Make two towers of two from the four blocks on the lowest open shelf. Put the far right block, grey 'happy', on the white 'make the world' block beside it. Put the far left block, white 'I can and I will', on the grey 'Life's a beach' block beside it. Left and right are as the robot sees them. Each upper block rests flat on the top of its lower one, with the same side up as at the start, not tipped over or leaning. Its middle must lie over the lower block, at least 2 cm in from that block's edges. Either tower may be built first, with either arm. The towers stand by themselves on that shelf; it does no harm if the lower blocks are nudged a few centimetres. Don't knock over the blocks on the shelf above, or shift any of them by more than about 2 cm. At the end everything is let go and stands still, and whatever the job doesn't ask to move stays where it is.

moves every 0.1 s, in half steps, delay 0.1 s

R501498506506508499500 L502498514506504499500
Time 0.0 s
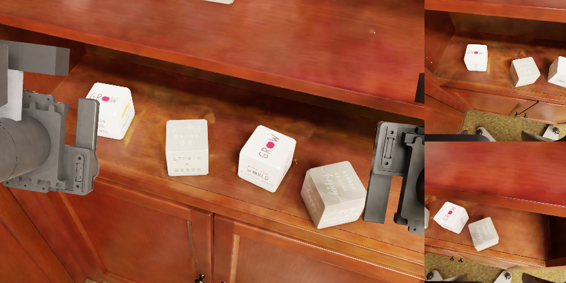C550 R555602312514566574598499483074 L455601327514566574598501481074

R504496514512514498500 L502494526512508498500
R505498518516520498500 L504494538518510497500
R505502518518524497500 L504498542520514497500
R492520517520532499484 L496518557522516497484
R483532519526538498484 L486534569526518498484
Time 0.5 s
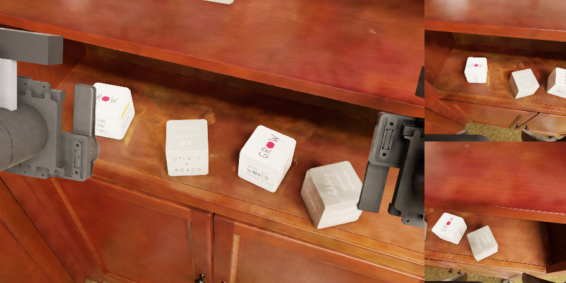C550 R555600315521558578597500474063 L454598333518556581597501477064

R486532512522534499494 L487536561520514499493
R483534511522536499489 L485542565520516499490
R482530513526540498481 L484542569522518497481
R471534510528538496500 L478544572524516496494
R467544509526536496500 L474554571522514497505
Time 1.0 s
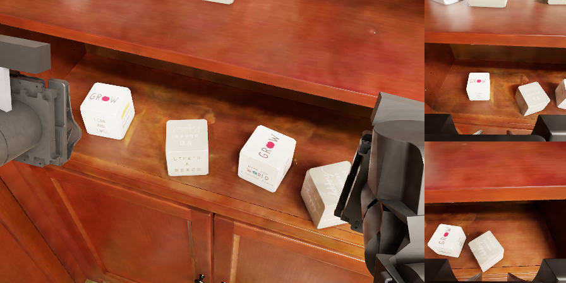C550 R548607318533549580592502461038 L449603344523545586596502473037

R471546508525540494500 L478556570524516496500
R475546510523538494500 L479550566524516496500
R475554510521538493500 L478550568523514494500
R479556509521538491500 L482548567523514493500
R485548506519534491500 L486542557521514493500
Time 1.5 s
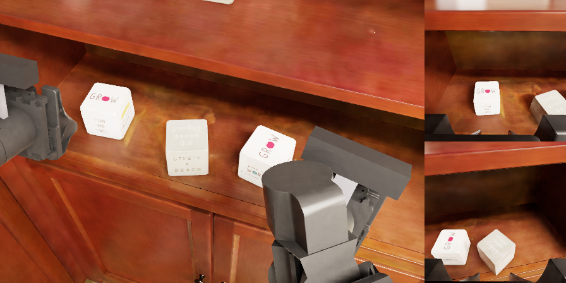C550 R538615320547538580585504448040 L443613357528534590595502469037

R493542507517532489500 L493542548517514491500
R503532508517530489500 L498538541515512492500
R505530507515526490500 L501536536513510490500
R505528503511520490500 L500534530509508491500
R506528499505516491500 L499532520505506493500
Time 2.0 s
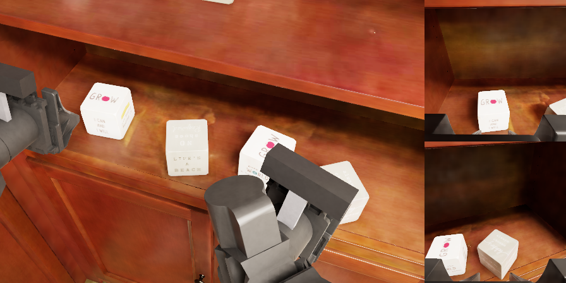C550 R535622324561527575577505436040 L440621367535523591593501464037

R508528497501512492500 L500528514501504496500
R508530497497508490500 L499528510
R506530497495506491500 L499530508
R503530495493504491500 L499534508495502497500
R505530495491504491500 L499536506493502495500
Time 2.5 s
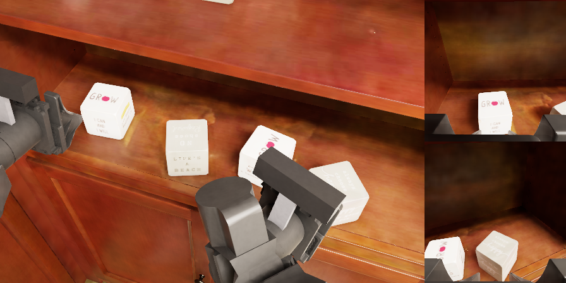C550 R535625325565524572574504433040 L440624369536521591593501463037

R505528495491502491500 L499532506493502495500
R505522495493502493500 L499526504495502497500
R505516495495502493500 L499518504
R505514493495502493500 L498516502
R505516493495502493500 L498518502
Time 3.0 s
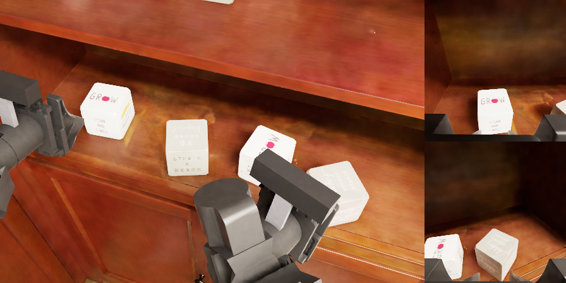C550 R535626326565524572574503433040 L440625370536521591593500463037

R505518491493502493500 L498518500
R505518491493502495500 L498520500495500497500
R505514491495502497500 L498518500495500497500
R503510491 L500512500
R501508494 L500504500
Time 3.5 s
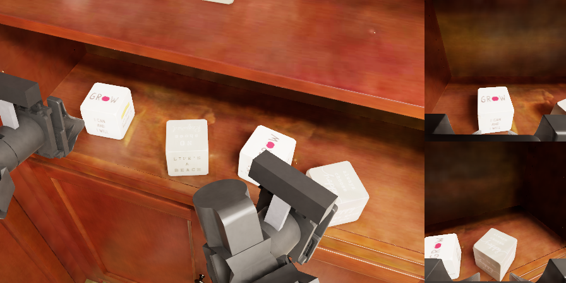C550 R536627325566524571573500432040 L440628370536523590593498463037

R499506496
R500504498
hold
hold
hold
hold
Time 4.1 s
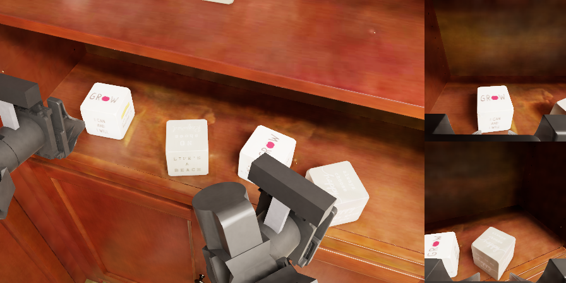C550 R536628325567524571573499432040 L440628370537522590593498463037

hold
hold
R506496523500494500500 L503504520496496501500
R511492547502488502500 L506508540492494499500
R526492567504488501500 L516512564492494499500
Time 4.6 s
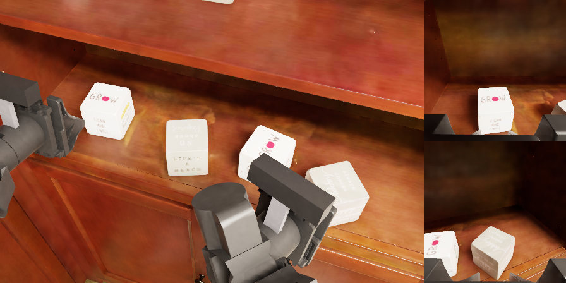C550 R536629326566525571574497433040 L439626373536521591593499464037

R540488581507490503500 L527524571490494499500
R534482576509490503500 L533532558488496500500
R534476580511492504500 L535534558488498500500
R535470584515492504500 L531530560490498499500
R525470571515494504500 L521524547492498499500
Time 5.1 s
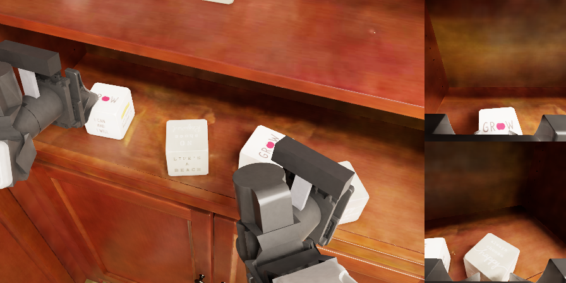C550 R545632334566527571574495433040 L444626387535521591593499464037

R525480559513496504500 L521532535494498501500
R520490550513496504500 L524540525494500501500
R514506538507496503500 L520562513486500500500
R510514527502496502500 L518572501482500501500
R507512517500498502500 L513572490482500499500
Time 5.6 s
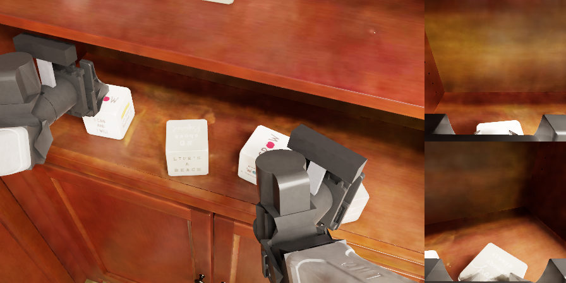C550 R550635341566527571574496433040 L446631394536522591593499464037

R506522511496496501500 L510564486482500499500
R505524507492496499500 L510554486484500500500
R507530503490496499500 L510562484480500501500
R506534499486496498500 L509568480478500499500
R505536495484496498500 L509574478476500500500
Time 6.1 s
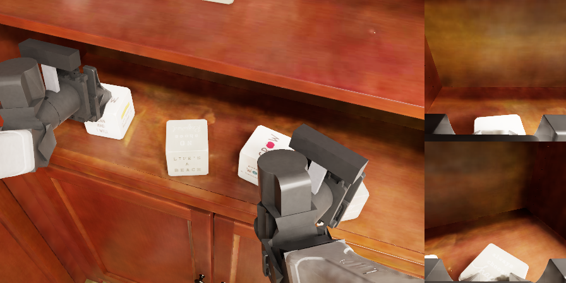C550 R550635342566525571574499432040 L447633394536523590593498464037

R507540493481496497500 L511580476476500500500
R507544491479496497500 L510584474474500500500
R506548489477496497500 L510590472472500500500
R506550489477496497500 L510594472469500498500
R506550489477496497500 L510592472469500498500
R506550489477496497500 L510592472469500498500
R506550489477496497500 L510592470469500498500
R506550487477496497500 L510592470470500500500
R506550487477496497500 L510592470469500498500
R506550487477496497500 L510592470469500498500
R506550487477496497500 L510592470469500498500
R506550487477496497500 L510592470469500498500
R516548485475490494500 L511598462465498499500
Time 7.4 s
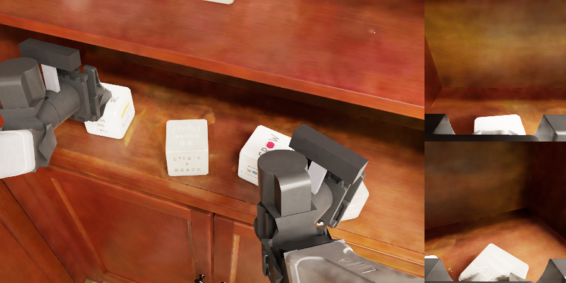C550 R551635342566525571574499432040 L447633395536523591593498464037

R526548484472484490500 L512604456463496497500
R528550482473472492500 L509602452463492497500
R525554480471462494500 L507600448465488499500
R522558472469456495500 L508600442464486499500
R520562471467454495500 L507600436461486498500
R517564467467454497500 L504600433459486498500
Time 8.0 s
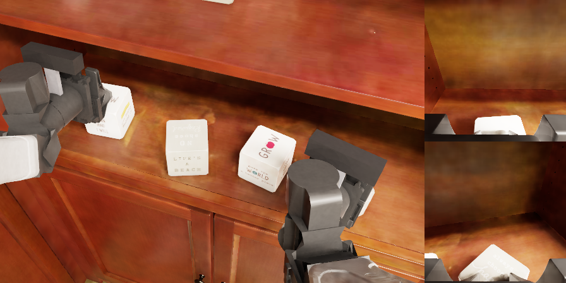C550 R554635343554524581583499444040 L447634394532521593595500467037

R515568465467454497500 L504600431459486498500
R513572462467454499500 L504600431459486498500
R512574460467454499500 L504600431459486498500
R508576460466454501500 L504600431459488498500
R506578459466454503500 L504600429457488498500
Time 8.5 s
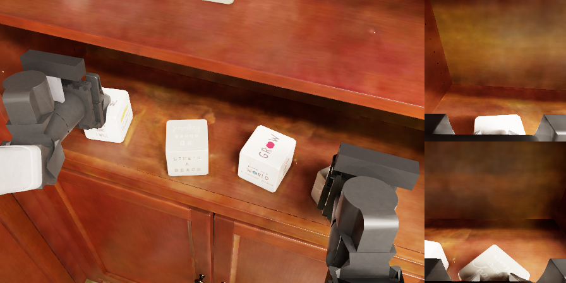C550 R557635342533525591594499467040 L446634391525520595597500475037

R504578457466454505500 L504600429457488498500
R503580453466454505500 L504600429457488498500
R501580453467454507500 L504600429458486500500
R499580452467456509500 L504600429460486500500
R499578452469456509500 L503600427460486500500
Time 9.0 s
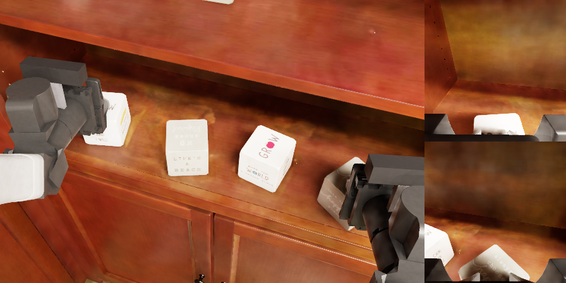C550 R561635341506525597600499494040 L446634387518521596598500482037

R497576454469456511500 L501600427460488500500
R502572457469458511500 L503600427458488500500
R504568461471460512500 L503600427458490500500
R509566466473470512500 L506602428458492500500
R512564470473480512500 L508602430458494500500
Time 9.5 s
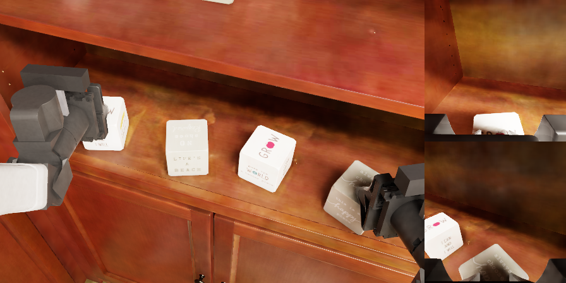C550 R563635339485525596599500515040 L446634384512521597599500487037

R508558474477492511500 L509596440460498500500
R509552478479500511500 L510590446464500499500
R500530488487498508500 L509552462478500499500
R491506495495492507500 L509516478490500499500
R491494495493492507500 L509500478490500499500
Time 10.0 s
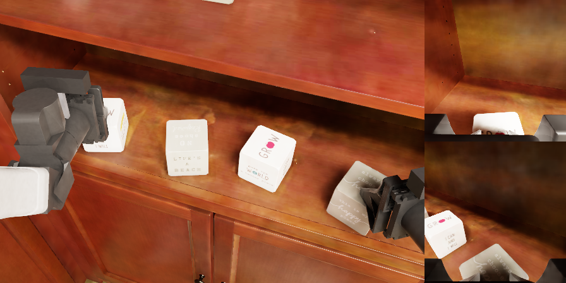C550 R564635338479525595598500522040 L446634383511521597599500489037

R491482495493494507500 L509486478490500499500
R496466499497496505500 L509470480492500499500
R498448502502496502500 L508454487496500499500
R503450504 L509454491
R503450508508498499500 L507454495
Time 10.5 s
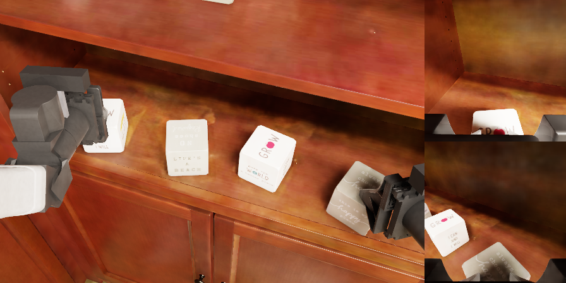C550 R564635337477528593597503523040 L446633381511526596599499489037

R503454510508498497500 L508456497
R503456510510498497500 L508454497506502501500
R507454509510498497500 L508454497508500501500
R510452511512498496500 L508454497508500501500
R506456511512498496500 L506458499508500501500
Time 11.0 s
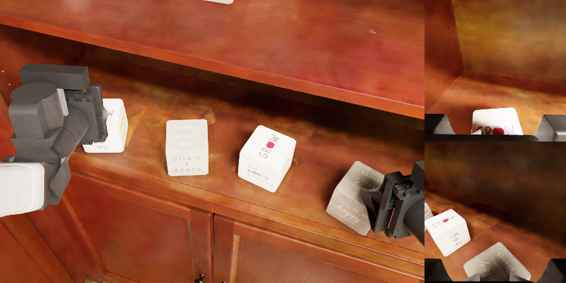C550 R563634337477529593597504523040 L447632380511526596599499489037

R503472508508498497500 L504472501
R502490502 L500492500
L498504500
L498506500
L498506500
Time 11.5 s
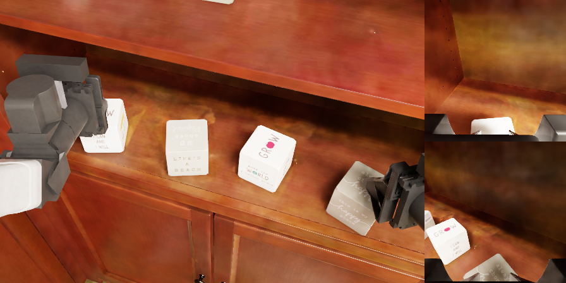C550 R564629339476525594597502524040 L448627381511523597599499488037

L498504500
L500504500
L500504500
hold
L500504500
L500504500
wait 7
R502502484503496491500 L508496485504508499500
R503502467503492481500 L518488469506516499500
R505502449507490469500 L533488447508522499500
R501504437508488460500 L545478433510526499500
R497512438508488458500 L559468433514526498500
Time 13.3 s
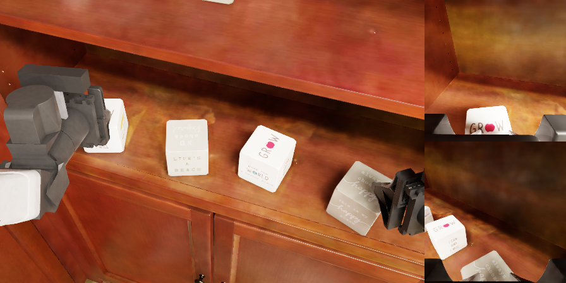C550 R566627334477524594596490526040 L450630374517525595598498483037

R495516442508488458500 L572464437518526497500
R495520450507490465500 L571470445516522498500
R493520454507490465500 L571480447514520498500
R494516458507490465500 L569484449512518498500
R494512462507492467500 L564484454512514496500
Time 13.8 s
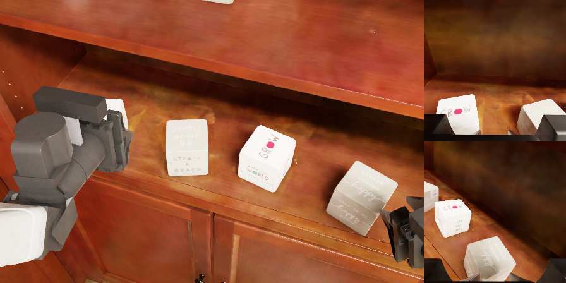C550 R566629325477525594590469530040 L464629362531522593595498469037

R495510464507492469500 L566484454512514496493
R493514467507492469500 L568482456512514496493
R493518467506494471500 L565484458509512495500
R491518469508494471500 L569484459509512495496
R494512473509494468500 L569486461509512495491
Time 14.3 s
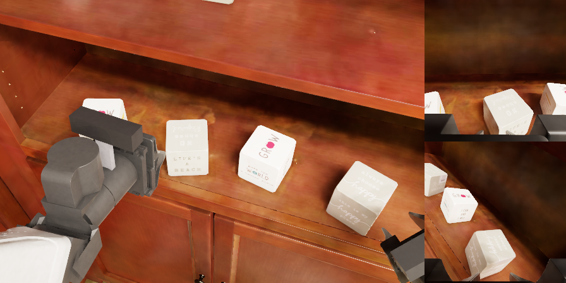C550 R566630319478525594583453532040 L479631354542520589591498458024

R496508474509494468500 L569488461509510493500
R497506478511494466500 L571488461507512493494
R497506478511494466500 L571492463507512493489
R497508478511494466500 L569496463507512493500
R497508480511494466500 L571502463505512493496
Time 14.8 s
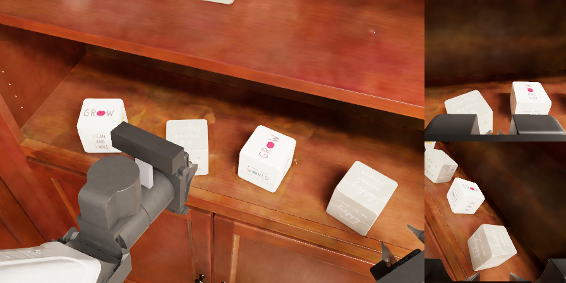C550 R565631316479525595573440532040 L494630347551517584586498448010

R497506482511494466500 L572512465501514494494
R498506484511494464500 L574520465499514496500
R498502488510496472500 L547514479499510496507
R500502488510496472500 L552508482501512496496
R501504490510496470500 L560500483503514493500
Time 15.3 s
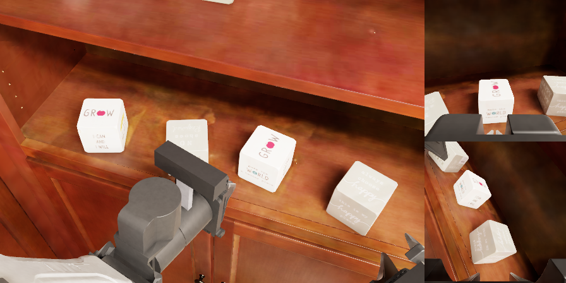C550 R565633313479524595560427532040 L509633339561517577579498438000

R498506488511496466500 L578500478503520493500
R499506490508498471500 L566498480503516493500
R499508492507498469500 L566498480503520493500
R501508496509498466500 L564500484503520493500
R499510496509496466500 L568502484503522493500
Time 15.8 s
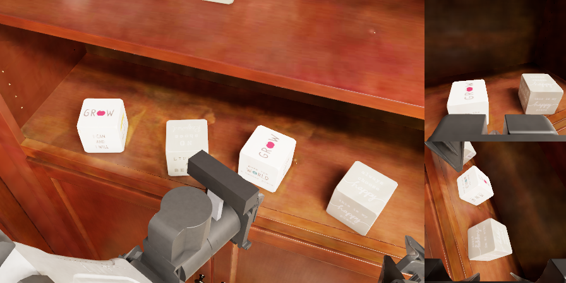C550 R566632313481522596547416529040 L521635335569516571572498431000

R497514494504496475500 L555500486501518494500
R496512499504496475500 L549500487501520494500
R496510501504496475500 L542498494501518494500
R494516501504496475500 L540500496501518494500
R494516499503496477500 L535502493501516496500
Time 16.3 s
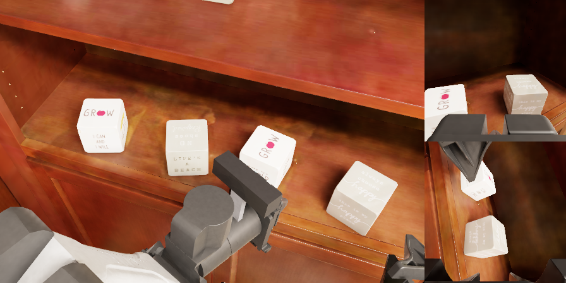C550 R567633313481522596534410528040 L530637334576515563564497424000

R494514499503496481500 L533500491501516496500
R493510497502498486500 L525498492501512496500
R491514497501498490500 L520498499501510496500
R490520498497496492500 L515500504501506496500
R488528498495496495500 L514500510501506496500
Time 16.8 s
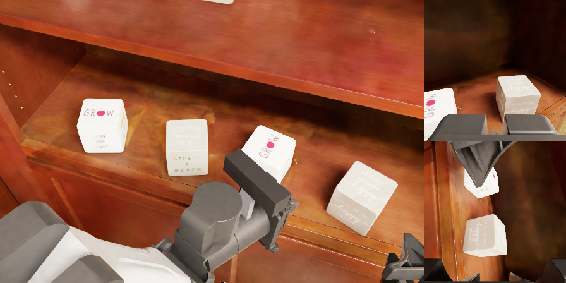C550 R567634314482522596528408527040 L533637333579515559560496420000

R488530500495496495500 L512500512501506496500
R490522499497498496500 L509498509501504496500
R492512499 L507498503
R493502497 L502500502
R491502497 L502500502
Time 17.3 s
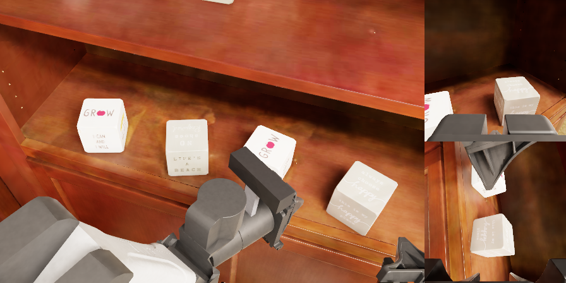C550 R567637314481525595527409530040 L535637334580514558559496419000

R491504497
R491504497
R493506495 L500498502
R495508495 L501496504
R497508496 L501496504
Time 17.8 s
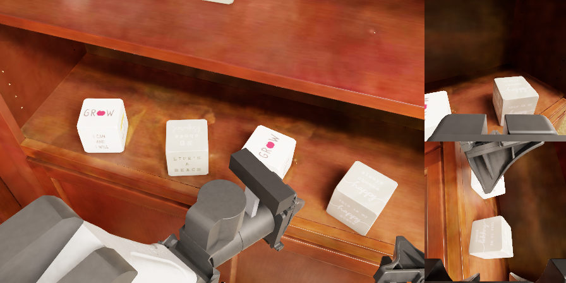C550 R566637314481524595526408529040 L536637334581513557558496419000

R500504498 L499498504
hold
hold
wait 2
R512498514500502500500 L511506508499502504500
R523496531502506498500 L521512519499504506500
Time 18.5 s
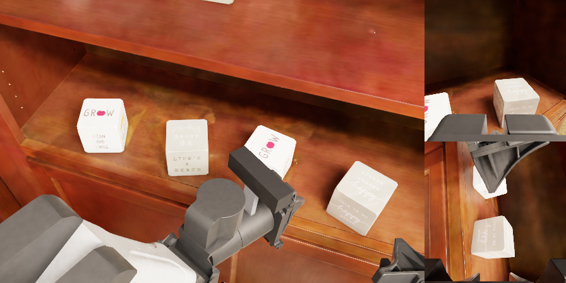C550 R566638314481525595526408529040 L536637335581512557558495419000

R532498554504506497500 L538514535499504506500
R537488571506506497500 L543520542497502507500
R529480558508504497500 L529524530495502509500
R524478553510502497500 L526526522497500507500
R519486548510500497500 L525528517497500507500
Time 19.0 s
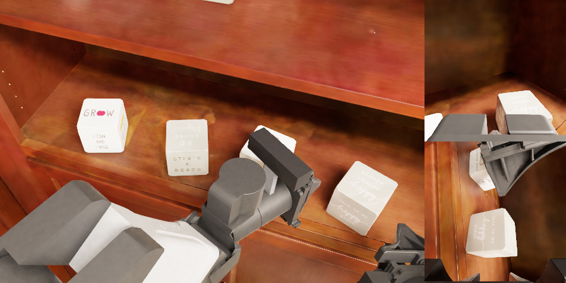C550 R570640322484526595526408530040 L543636343582510556557496418000

R514494542506500499500 L522526513
R512498537 L520530509497500507500
R511496533506500499500 L515530506497500507500
R511500533 L515530506
R508500529 L515530504
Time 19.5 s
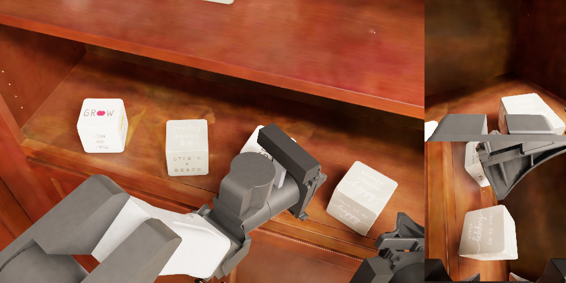C550 R573643328484526595525408530040 L547639347582510556557496418000

R508494525 L512526498
R506494523504500501500 L514522498
R506494523502498502500 L516520496
R504498524 L518520495
R503500522501498504500 L515520494499500504500
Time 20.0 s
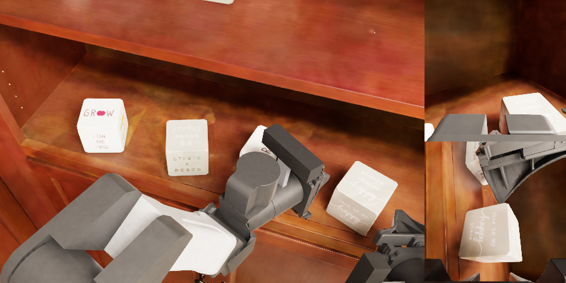C550 R573644330483526595525408529040 L549640348582510556557496418000

R501502518 L511520492497500507500
R500498514 L505520493497500507500
R502496514 L503514493
R502496512 L503514493
R502496512 L503514493
R502496512 L503514493
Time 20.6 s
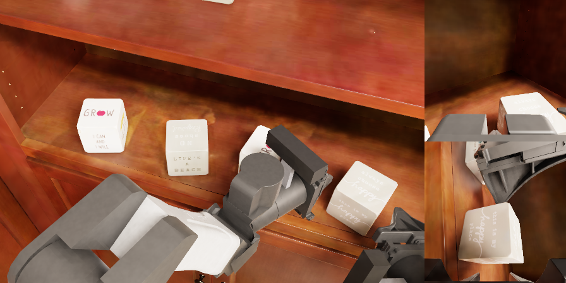C550 R573645331483526595525408530040 L550641348582510556556496417000

R501496510 L503510495
R501500504 L502508498
L498504500
R498504498
R498504498
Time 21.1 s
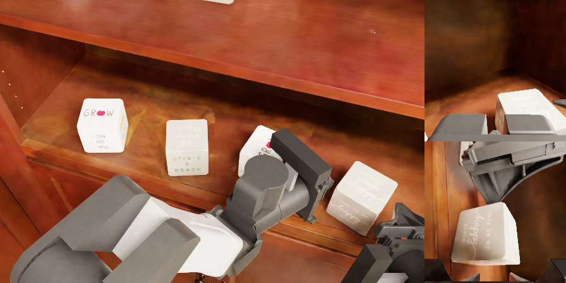C550 R574644332483525595526408529040 L551643347582513556556496417000

R498504498
R498504498
R498504500
hold
hold
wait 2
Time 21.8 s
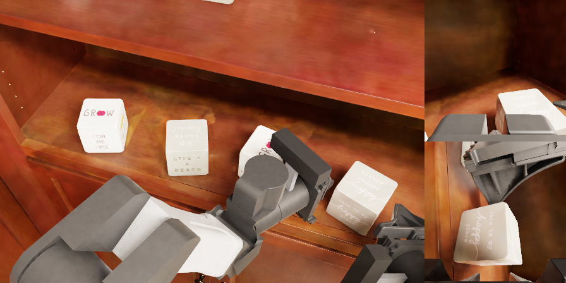C550 R573644332482525595526408529040 L551643347582513556556497417000

hold
R495498505 L505500493
R489496508 L512500488500502498500
R481496511502496502500 L517498479499506496500
R483496509502494502500 L524498472497510496500
R487494506502494502500 L524496472497512496500
R484492504504494501500 L522496474497512496500
R481492505504492501500 L524496470497514496500
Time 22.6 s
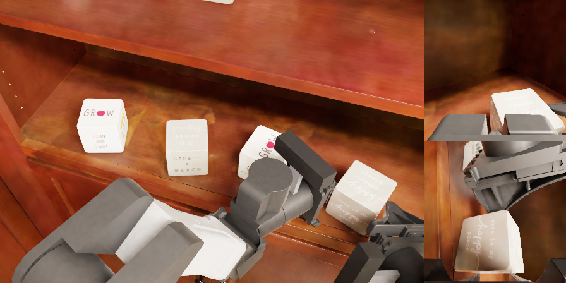C550 R571645334480525595526408530040 L552643346583513555555497417000

R477490506504490501500 L528496468497514494500
R475490508504488499500 L531496463497516494500
R473490508504488499500 L534496459497518494500
R471490508504488499500 L534496459497518494500
R471490508504488501500 L534496459497518494500
R471490508504488501500 L534496459497518494500
R471490508504488499500 L534496459497518494500
R471490508504488499500 L532496459497518496500
R471490508504488499500 L533496461497516496500
R471490506504488501500 L531496461497516496500
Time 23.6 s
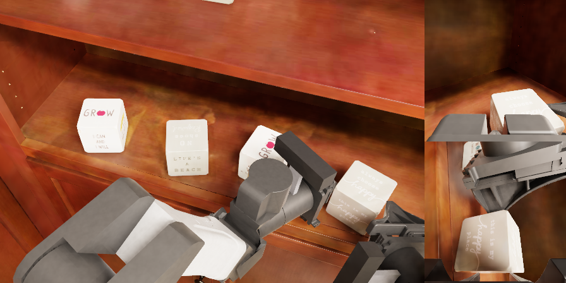C550 R571645334480525595526408530040 L552643346583512555555497417000

R471490506504486501500 L531496461497516496500
R471490506504486501500 L531496461497516496500
R470492502498486502500 L530492457494520499500
R467494499493486505500 L531490451492522501500
R467474497491486507500 L533466447494528501500
R467454495491486507500 L532444445494534501500
R465430497495486505500 L532418443498544498500
R466406503501486504500 L530390445501550494500
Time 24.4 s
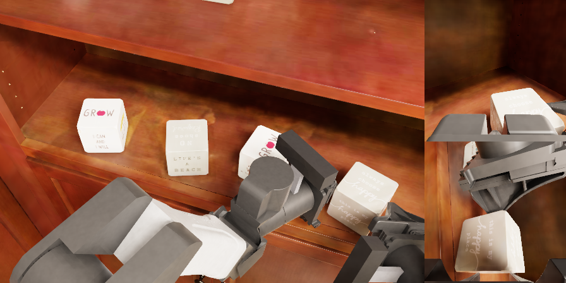C550 R571643331481533592530412537040 L553642344584515551552495415000

R471386512508486501500 L527368451506552487500
R478374517514488498500 L525356452510552484500
R458370530519484495500 L504362471512542484500
R437372540523480494500 L484372486512532486500
R439402535521480495500 L485404482509526491500
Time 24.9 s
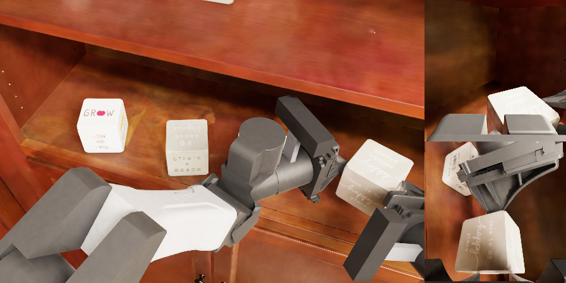C550 R569626334481531593528411536040 L552625347592507539540496408000

R449428524518482497500 L498430472505524493500
R467448511516486498500 L514448459503522495500
R473456508514488498500 L520454455504522497500
R473452508516488498500 L520452457505522495500
R473450510516488496500 L520450457505520495500
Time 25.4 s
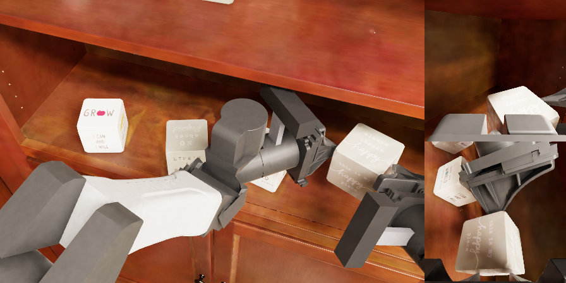C550 R566623336478530593528411536040 L549622349592507539539496408000

R473450510516488496500 L520448459505520495500
R473450510518488495500 L520448459505520495500
R473448510518488495500 L520448459505520495500
R473448510518488495500 L520446459507520493500
R473448510518488495500 L520446459507520493500
R463440522518490497500 L503440465507522493500
R450434532518494497500 L487434470505524495500
R426430547520492497500 L463432483507522493500
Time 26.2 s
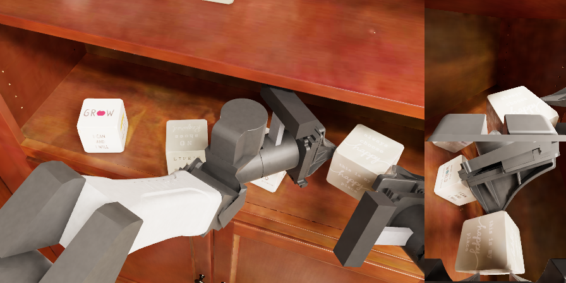C550 R565623336480532593528411536040 L548623349592507538538495408000

R410428558522488497500 L444432492509520493500
R421434552522486497500 L456438486509520493500
R419448551520486499500 L455452484507518495500
R419456551518486499500 L456460486505518495500
R420456548520486499500 L457460484507516495500
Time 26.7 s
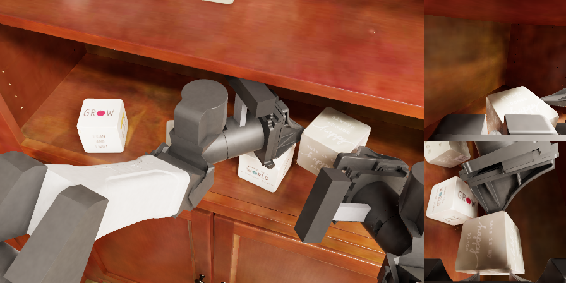C550 R553621344478531592526411537040 L535621356592507539540494408000

R411448554522484499500 L452452491509516495500
R407442556524484500500 L450446493511514494500
R421438550526484500500 L462442489513516494500
R418446549527482502500 L464452489515514494500
R420454546529482502500 L468462489517514493500
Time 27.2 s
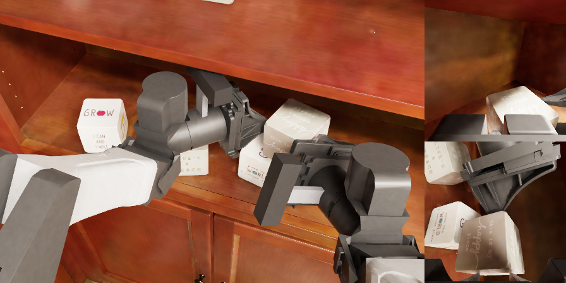C550 R541622350475531592524410537040 L523622362590507542543493410000

R431456541527484502500 L481462483515516494500
R438468531525482502500 L489478481513516494500
R445478522523482503500 L503490477513516494500
R450482520520484501500 L508496474512516496500
R451492513516482502500 L512508472508516497500
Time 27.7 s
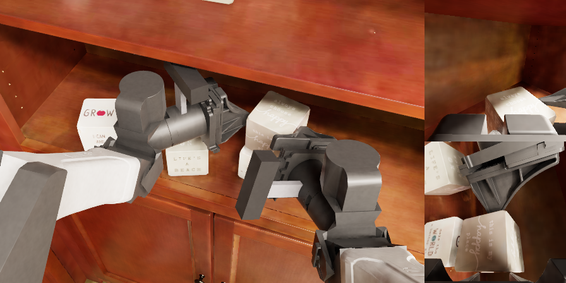C550 R536624356473527593523409533040 L516623366589504545546496411000

R453492507514482502500 L514510472506516497500
R454490505514482502500 L518506469506518497500
R454496501510482502500 L517512467502518498500
R453500497509482503500 L519518465498518500500
R453506495506482501500 L519524463494518501500
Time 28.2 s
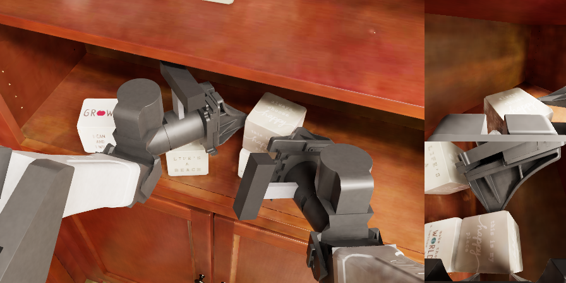C550 R535626357473525593523408531040 L515623367589501546546499411000

R454512493504482501500 L518528461492518503500
R454518493502482502500 L518532461490518503500
R454518493500482502500 L516532461490518503500
R454518491498480502500 L516532461488518504500
R454518491498482502500 L518532459488518504500
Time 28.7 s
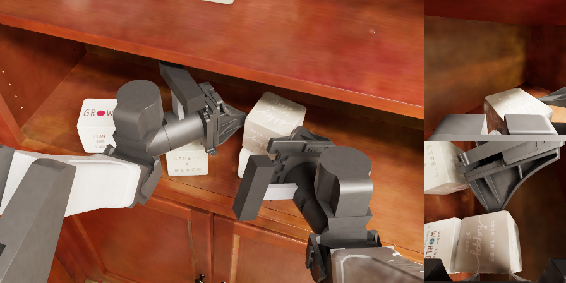C550 R535626357473523594523407529040 L515623367589500546546500411000

R454516491498482502500 L518532459488518504500
R454518491498482502500 L518532459488518504500
R454518491498482502500 L518532459488518504500
R454518491498482502500 L518532459488518504500
R454516491498482502500 L518532459488518504500
R476518487494490499500 L503526477489508506500
R496522484488498498500 L487520494489498506500
R503514481490498498500 L478512499489498506500
R511506478491498497500 L472504504491498505500
R513496476 L469500509492500503500
R517490477500498500500 L465496511
R523488476502502502500 L462490516501496504500
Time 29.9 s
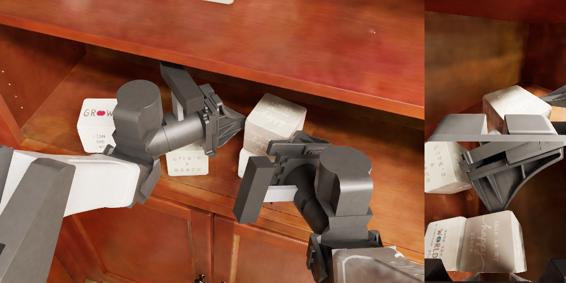C550 R535627356473527592522408533040 L515624366590502543543499410000

R527486478503506504500 L461488520505494503500
R521486465503510510500 L443484512513492508500
R517482453505516518500 L426484503522490511500
R502484445504520528500 L398486495531486518500
R490480449505524534500 L378478496541482520500
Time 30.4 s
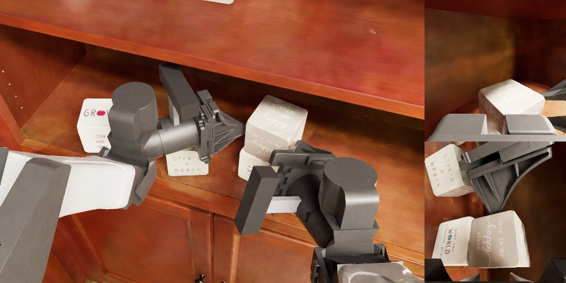C550 R535628350472527592527410535040 L513627362592504538538501408000

R486478462506522529500 L390462508543482518500
R481480470507522531500 L391456514547482517500
R482484476505526534500 L390462510547482519500
R483486478505526532500 L392472506543482520500
R473488482505524534500 L382478509544482522514
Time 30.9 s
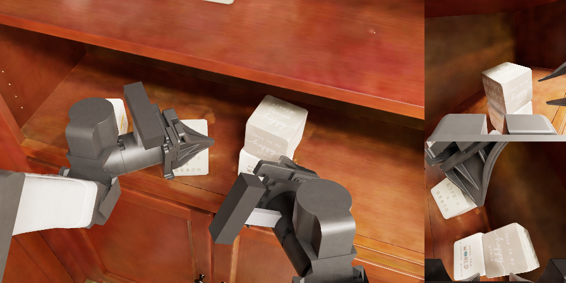C550 R525629344473524593545418535040 L498628357591507540538519410000

R472490486505524534500 L380478512544482522505
R473492492505524534500 L384478509542484522505
R467502497501524534491 L380480510542484522500
R462512504499524535491 L380482510542484524509
R463510510499524533500 L384488507540484524509
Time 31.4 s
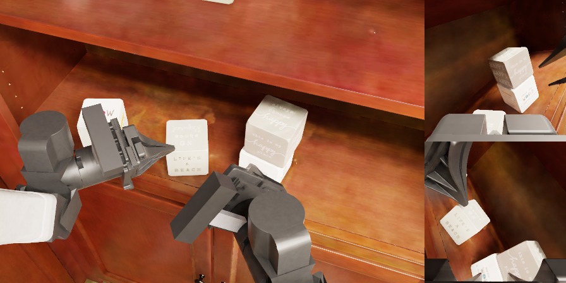C550 R511630341474522594563429533028 L480630355589509544537541417003

R456500519501522534493 L382492507538484525514
R453492523503522536488 L382494505538484527509
R457492525505522536500 L388494507534484525506
R453498525503522536491 L386494507534484527510
R451504527501522536488 L386496509536484527510
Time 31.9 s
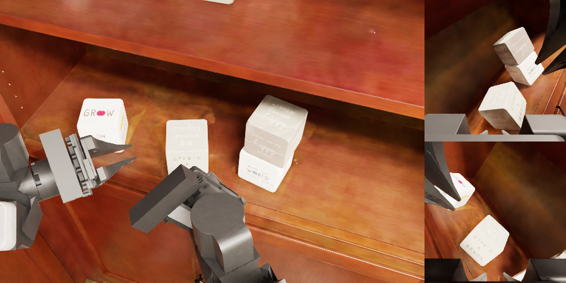C550 R497634343475520595575442533016 L465632355587510548534558426020

R458502529501520534500 L392496508534486527506
R454500533501520534500 L390498510534484527506
R455502535499520536500 L391504512533484530507
R461502534499520533500 L399502513530484528505
R459506534497518535491 L396506520531484530500
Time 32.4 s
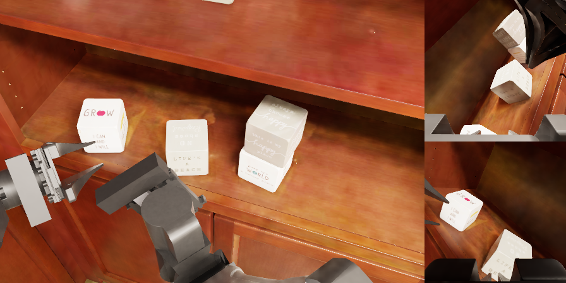C550 R482636348476518595586458530009 L450633355585511552527574439037

R457512537495518537491 L393510526533482533500
R470514533496518531500 L407512524526482528500
R474518532495516531500 L410514523527482530500
R480516531494516529500 L416510523525482531500
R481512535496516529500 L417506526527482532500
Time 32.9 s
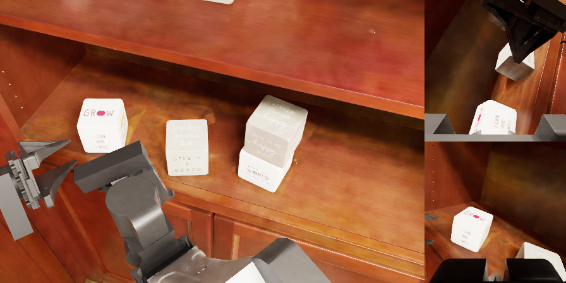C550 R469638354476514596594477527000 L439635358582513556518587453036

R494508525497514521500 L426504521520482525500
R499510520497512519500 L432504520518480526500
R503510520497512519500 L436504522516480524500
R504508526497512519500 L435502524516480526500
R506508523496512517500 L433502524516478524500
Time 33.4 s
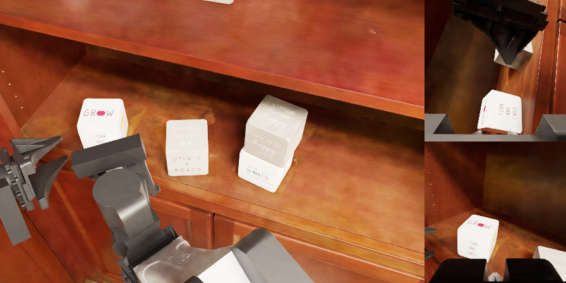C550 R463638358476512596596491525000 L435635361580515558509593465036

R507506521496510515500 L433502522513478522500
R511506519498510510500 L436504518511478519500
R515508520499510508500 L440504521509478517500
R517510522499510506500 L445502522509480517500
R520510523499510506500 L449500522509480517500
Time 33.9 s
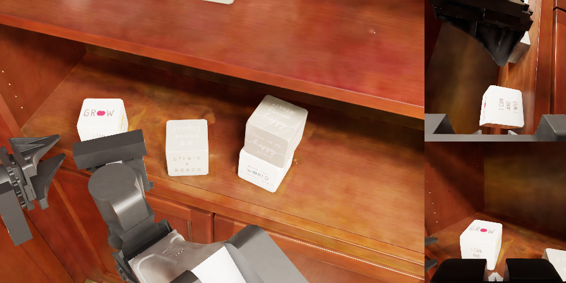C550 R461638360476511596597499524000 L434636362579516559504595469036

R521506521501510506500 L448498520508482515500
R525504519501510504500 L450496516508482513500
R524504515500510502500 L448496516506480513500
R524502515500510502500 L452496515506482511500
R526502514500510502500 L449496514506482511500
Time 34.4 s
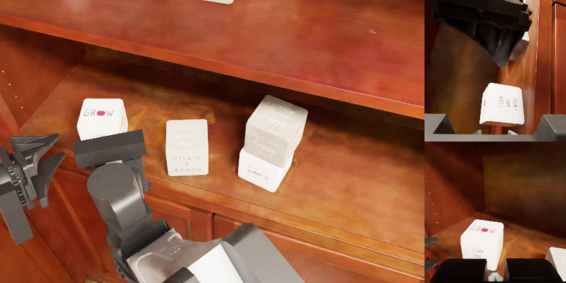C550 R460639361476511596597501524000 L433637363578517561502596471036

R527502516500510500500 L455496513506484511500
R522504511500508500500 L463496510503486508500
R520502511500506500500 L479498505503492506500
R515502508 L494496503
R509500503 L502496500
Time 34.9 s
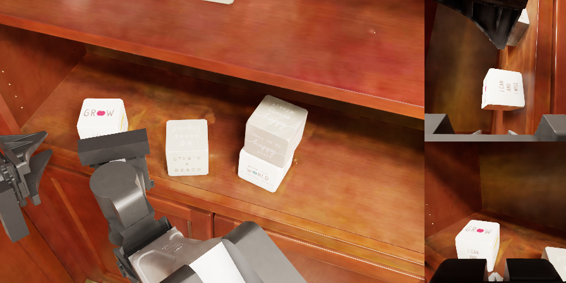C550 R462639362479511597598501521000 L427637365572519566500596473036

L504496499
R496500499 L504496499
R496500499 L504496499
R496500499 L504496499
R496500499 L504496499
L504496499
L502496500
hold
L502496500
L502496500
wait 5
R498508512496498499500 L504504514496496499500
R496514525491494495500 L504508530491492497500
R495516547491496495500 L511512549491490497500
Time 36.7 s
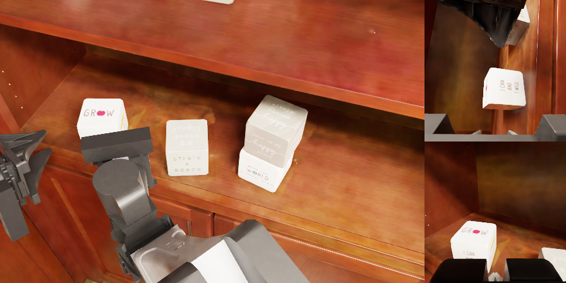C550 R462639364479511597598502521000 L427636366572519567500596473036

R501518561491498495500 L517518562492492499500
R507522546491500495500 L513532549492492499500
R506528538491500495500 L508544543491492497500
R500530530493500495500 L505548536492492499500
R496526525495500495500 L501542532494494499500
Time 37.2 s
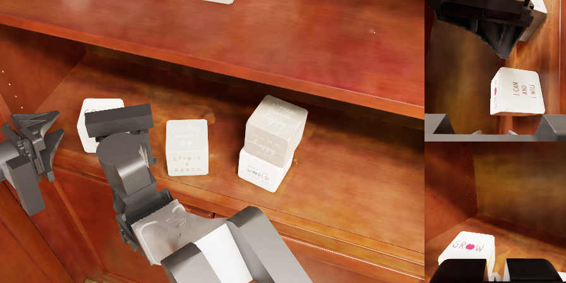C550 R461639374479511597598502521000 L431634375572518567500597474036

R499530520495500495500 L504542528494494499500
R505530518495500495500 L506542523496496499500
R507528519 L503546522494496499500
R509526517495502497500 L503548520494496499500
R508522513 L502544514494496499500
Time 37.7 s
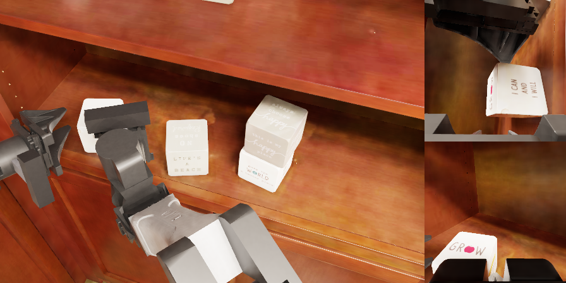C550 R460643379479511597598502521000 L433638380572518567500597474036

R504516514 L504540514494496501500
R502512514498502498500 L508540513494498501500
R502510516 L510540513492498499500
R506512511 L507540509492498499500
R507514507 L503542504492498499500
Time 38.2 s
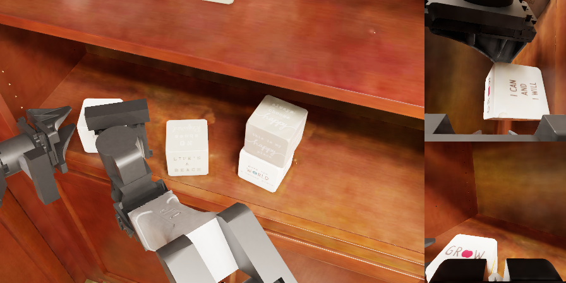C550 R459643381479510597598503521000 L434638382572518567499597474036

R509514503 L500540502492496499500
R508514501 L498540502492496499500
R508514501 L498538502492496499500
R508514501 L498538502492496499500
R508512501 L500532500492496499500
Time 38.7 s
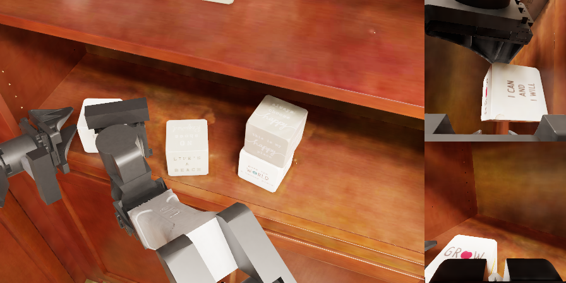C550 R459644382479511597598502521000 L434640382572519567500596473036

R506508501 L500520500
R502504500 L500506500
hold
hold
hold
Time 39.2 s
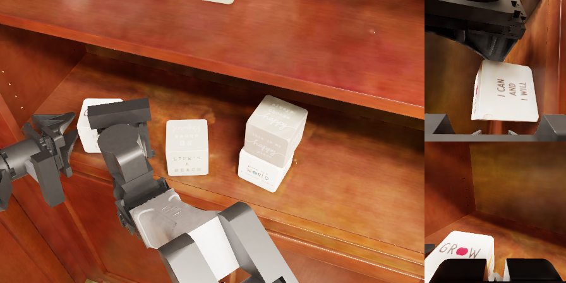C550 R460645382480513597598502520000 L434643382571520567500596471036

hold
R490500499502498500500 L508500497
R481502497500496502500 L516498498500502498500
R471498494501492504500 L525498492499508496500
R466494491501490504500 L531498489499510496500
R464490489503488504500 L530498487499512496500
R460488488503488506500 L528498486501512496500
R456488486503486506500 L532500483499514496500
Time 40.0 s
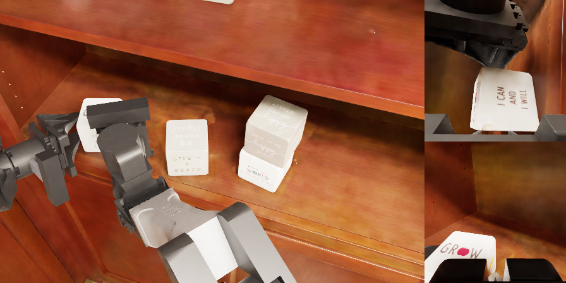C550 R459645382479512597598502521000 L437643383572520566501595470036

R451486485503484506500 L536500483499514496500
R447488482503484506500 L540500482499516496500
R442488478503482506500 L544500481499518494500
R440486477503482506500 L548502481499518494500
R440486477503482506500 L548500481499518494500
R440486477503482506500 L548500481499518494500
R440486477503482506500 L548500481499518494500
R440486477503482506500 L548502481499518494500
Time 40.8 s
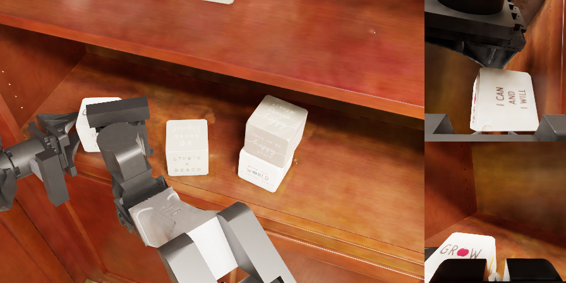C550 R458645383479512597598502521000 L436643383572520567501595470036

R444488478503482506500 L547502479499518494500
R453490483503484506500 L549502477499520494500
R457490484503486506500 L553502476499522494500
R457490484503486506500 L553502476499522494500
R457490484503486506500 L553502476499522494500
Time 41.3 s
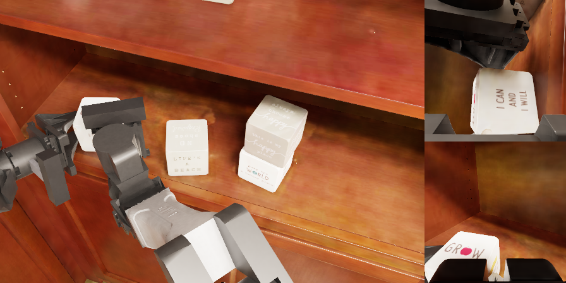C550 R457644382478512597597502522000 L436643383570520568500596471036

R455484480501482504500 L555496474495524493500
R450478479498480502500 L556492469491524491500
R448454477500472502500 L558470467488526490500
R444430474505466503500 L559448465488530488500
R445402472509456505500 L562420467490534487500
R449378471511450506500 L566392468496538486500
R453354473518448512500 L567366476504540487500
R451368471518454513500 L565380476510538488500
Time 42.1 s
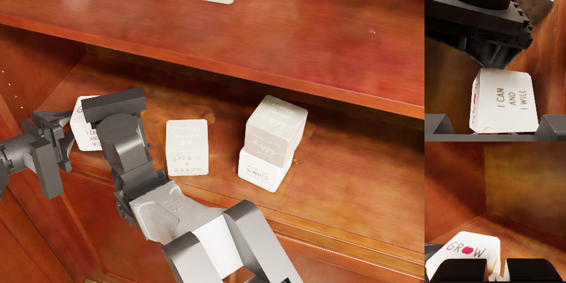C550 R456640382469514594595502531000 L435640382571525566503592462036

R451364467520454515500 L559378477512536488500
R474382459516464512500 L571388473513534492500
R501386455514472510500 L587384471515536494500
R500398458514478510500 L585396473518534495500
R489410469514482510500 L576406479519530495500
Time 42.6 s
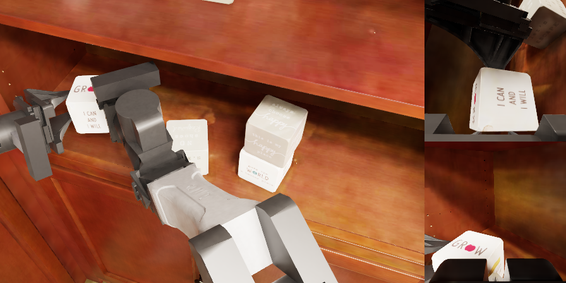C550 R459628381458510590591503542000 L438627381575523562503593462036

R476428475514482510500 L562422481518528495500
R470442474513482508500 L555438478514526496500
R470442474511482508500 L555438478514526496500
R470442474511482508500 L555438478514526496500
R468442474511482508500 L554438480513526494500
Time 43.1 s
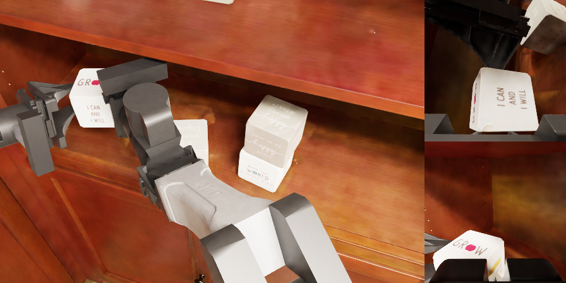C550 R461625381458509590591504542000 L440624382576522561501593464036

R470442474511484508500 L554438480513526494500
R476430473513484508500 L559428477513526494500
R481418470513486508500 L565420476511526494500
R495412466516488510500 L577416474514526496500
R509404464520490511500 L589412473518528497500
R532410459520492511500 L610418467520530497500
R548422454520494511500 L625430459518530495500
R540432456518494510500 L615442459516528496500
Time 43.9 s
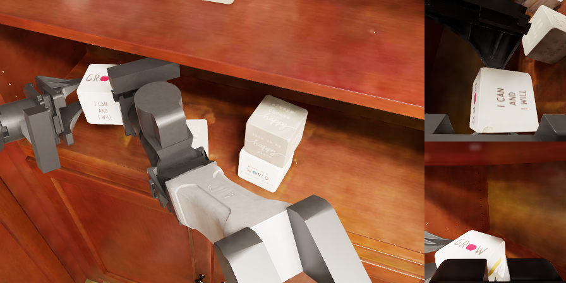C550 R467621378460507591592504540000 L446621380578521558500594465036

R542438455518494510500 L617448458514528496500
R542438453518494510500 L617446456514528496500
R538436454518492510500 L613446455516528496500
R542434455520494509500 L617442454518528495500
R546432455520494509500 L618440452519528495500
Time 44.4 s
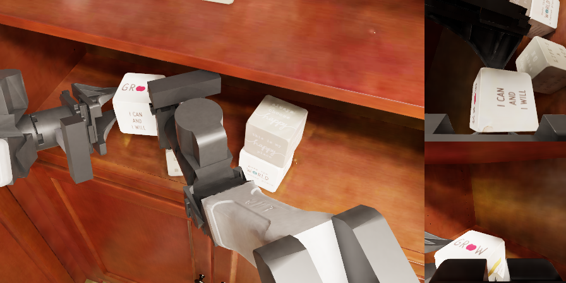C550 R482622373466508594594504533000 L461622376582522552498593464036

R530432459520492509500 L605440456518526495500
R529442461520492509500 L603450456518528495500
R525450464522492509500 L601458457519528495500
R509452464522488509500 L585462457518526495500
R502468471519488507500 L575476461518526495500
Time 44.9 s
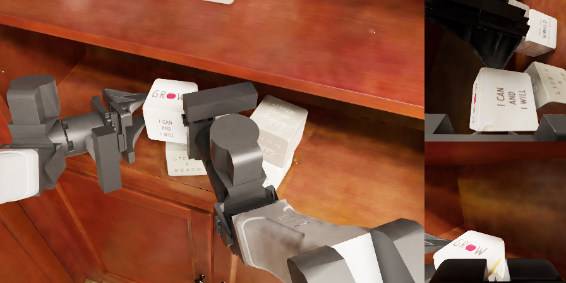C550 R496624368473506596596504527000 L475623372585521547495594467036

R490472475517486508500 L563482464518526495500
R482474476517484508500 L558486467515524494500
R479486479513484506500 L554496468511524494500
R477492481511484504500 L552502470509524495500
R473496484511484504500 L548508471507524495500
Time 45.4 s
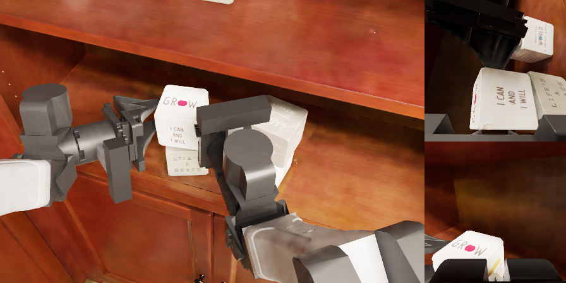C550 R498625367474503596597504526000 L477624371586519547495595470036

R473494484509484505500 L548504471505522495500
R473498482507484503500 L548508469501522496500
R473504482505484503500 L548514467497522496500
R473510480502484502500 L547520465495522497500
R473516480500484502500 L547524465493522497500
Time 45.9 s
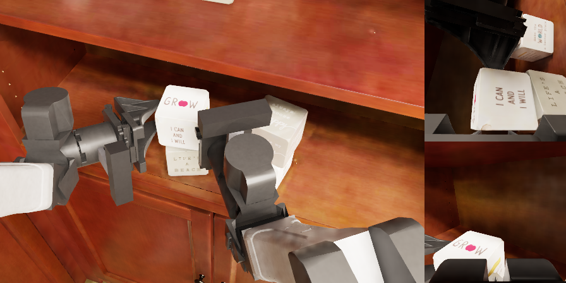C550 R498626367474501597596504526000 L478625371586518547495596473036

R473518480498484500500 L547526463493522497500
R473518480498484500500 L547526463491522497500
R472518478498484500500 L547526463491522497500
R472518478498484500500 L547526463491522497500
R472518478498484500500 L547526463491522497500
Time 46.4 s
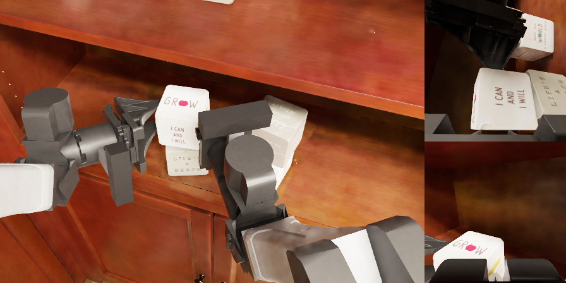C550 R498626367474500597596504526000 L478625371586517547495596474036

R472518478498484500500 L547526463491522497500
R472518478498484500500 L547526463491522497500
R472518478496484501500 L547526463491522497500
R472518478496484501500 L547526463491522497500
R495518482493494497500 L528522474490514499500
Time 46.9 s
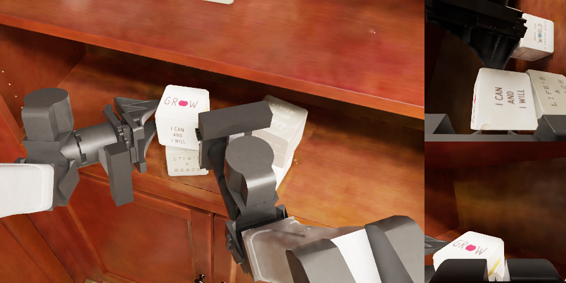C550 R498626367474500597596504526000 L478625371586517547495596474036

R518516487491502493500 L510520486488504502500
R526508486491502495500 L500512488490506501500
R534500487493502495500 L488504490490506501500
R536494485 L483500492494506501500
R540492484498502498500 L475494496496506499500
R544488483500506498500 L475486498
R546486485502510500500 L472480502504502499500
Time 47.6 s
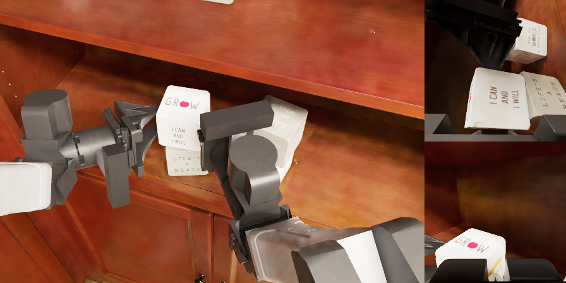C550 R498627366470503595595504530000 L477627369588519544494595469036

R549480473502512500500 L468476491
R553476460504514501500 L463474479506498499500
R557472437504516501500 L453474456502494498500
R559468422504516501500 L446472435499492496500
R554466443504516501500 L454464452504494497500
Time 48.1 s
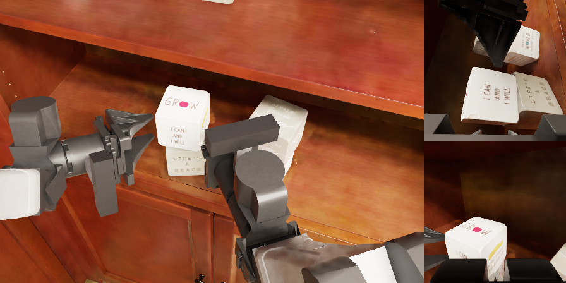C550 R500629358469506595595504530000 L473628365588520543496594466036

R559468445504516501514 L454462452504494497500
R562474440502516500505 L454466448501494496500
R566488429498516498505 L453476440497492496500
R567486431498516498540 L453478440497492496528
R566486440498516498540 L458478448497492496528
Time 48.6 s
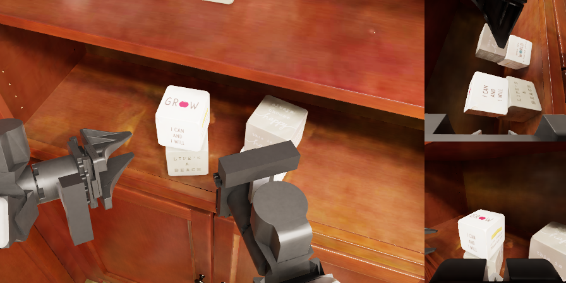C550 R504626344469507595595504530014 L466626353587519546499593463047

R564494442496516499539 L460482451497494496517
R563502450494516499518 L466482459497494496500
R557506463493516497506 L471484470
R554506470495516497520 L474484476500494500509
R550502472498514498520 L475484479502494500509
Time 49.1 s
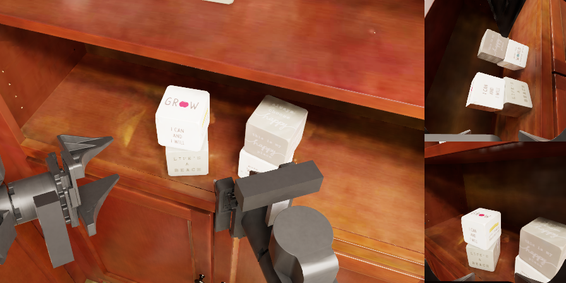C550 R508624336471508595596505529063 L462624346586518548502592461068

R552502472500516498511 L473486482502492500506
R551500474500516498500 L473486482504492501500
R549498477500516498500 L474484486504492501500
R549494477500516498500 L474480486506492501500
R549496477500516498500 L472480488506492501500
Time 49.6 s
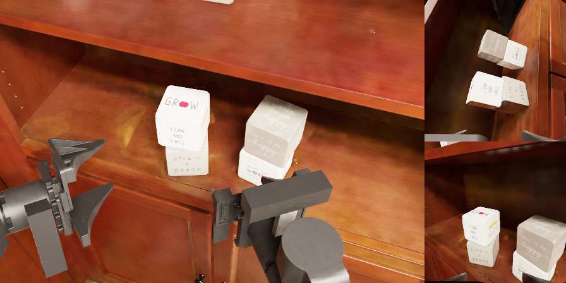C550 R509623333471508595596505529074 L459624343585518550503592461074

R548502481500516498500 L476484489504494501500
R546508485498516498500 L481484495504496501500
R545510489498516498500 L485484496
R543508492498516498500 L487486496
R541508492498514498500 L485484496504496501500
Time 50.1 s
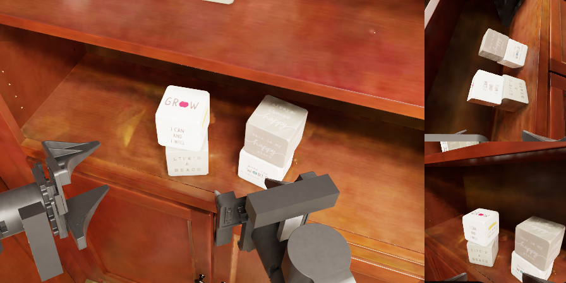C550 R510622331471507596596505528074 L458624342584518551504592460074

R541508492498514498500 L485484496506496501500
R535506493500512498500 L488486498504496501500
R521502495500510498500 L493494497
R512500498500506498500
R506498501
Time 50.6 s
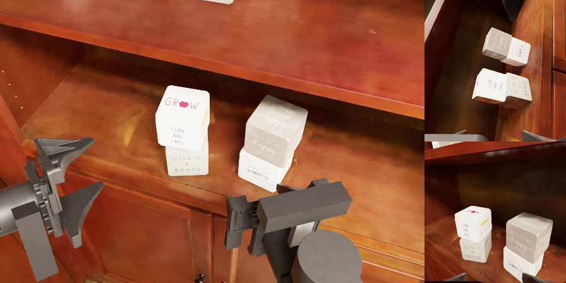C550 R515623330476508597597504523074 L456621342583517553504593462074

hold
hold
hold
hold
hold
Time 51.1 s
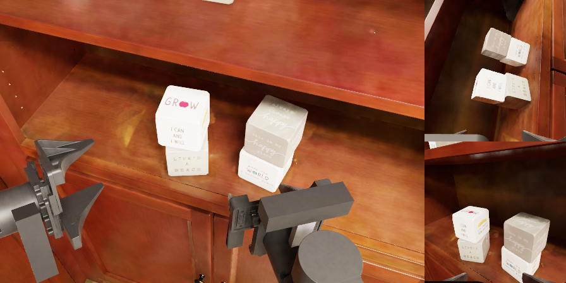C550 R515623330477508597597504522074 L456622341583518552504592462074

hold
hold
hold
hold
hold
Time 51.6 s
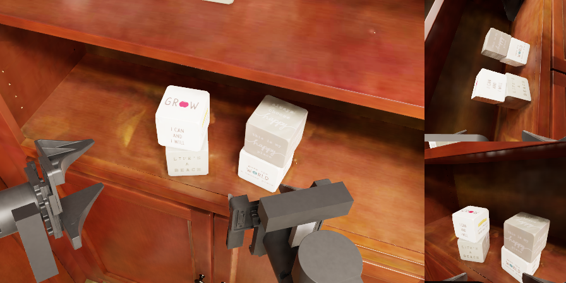C550 R515623330477509597597504522074 L456622341583518553504592462074

hold
hold
hold
hold
hold
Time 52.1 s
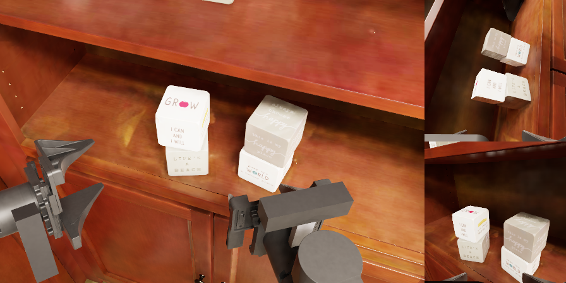C550 R515623330477509597597504522074 L456622341583518553504592462074

done
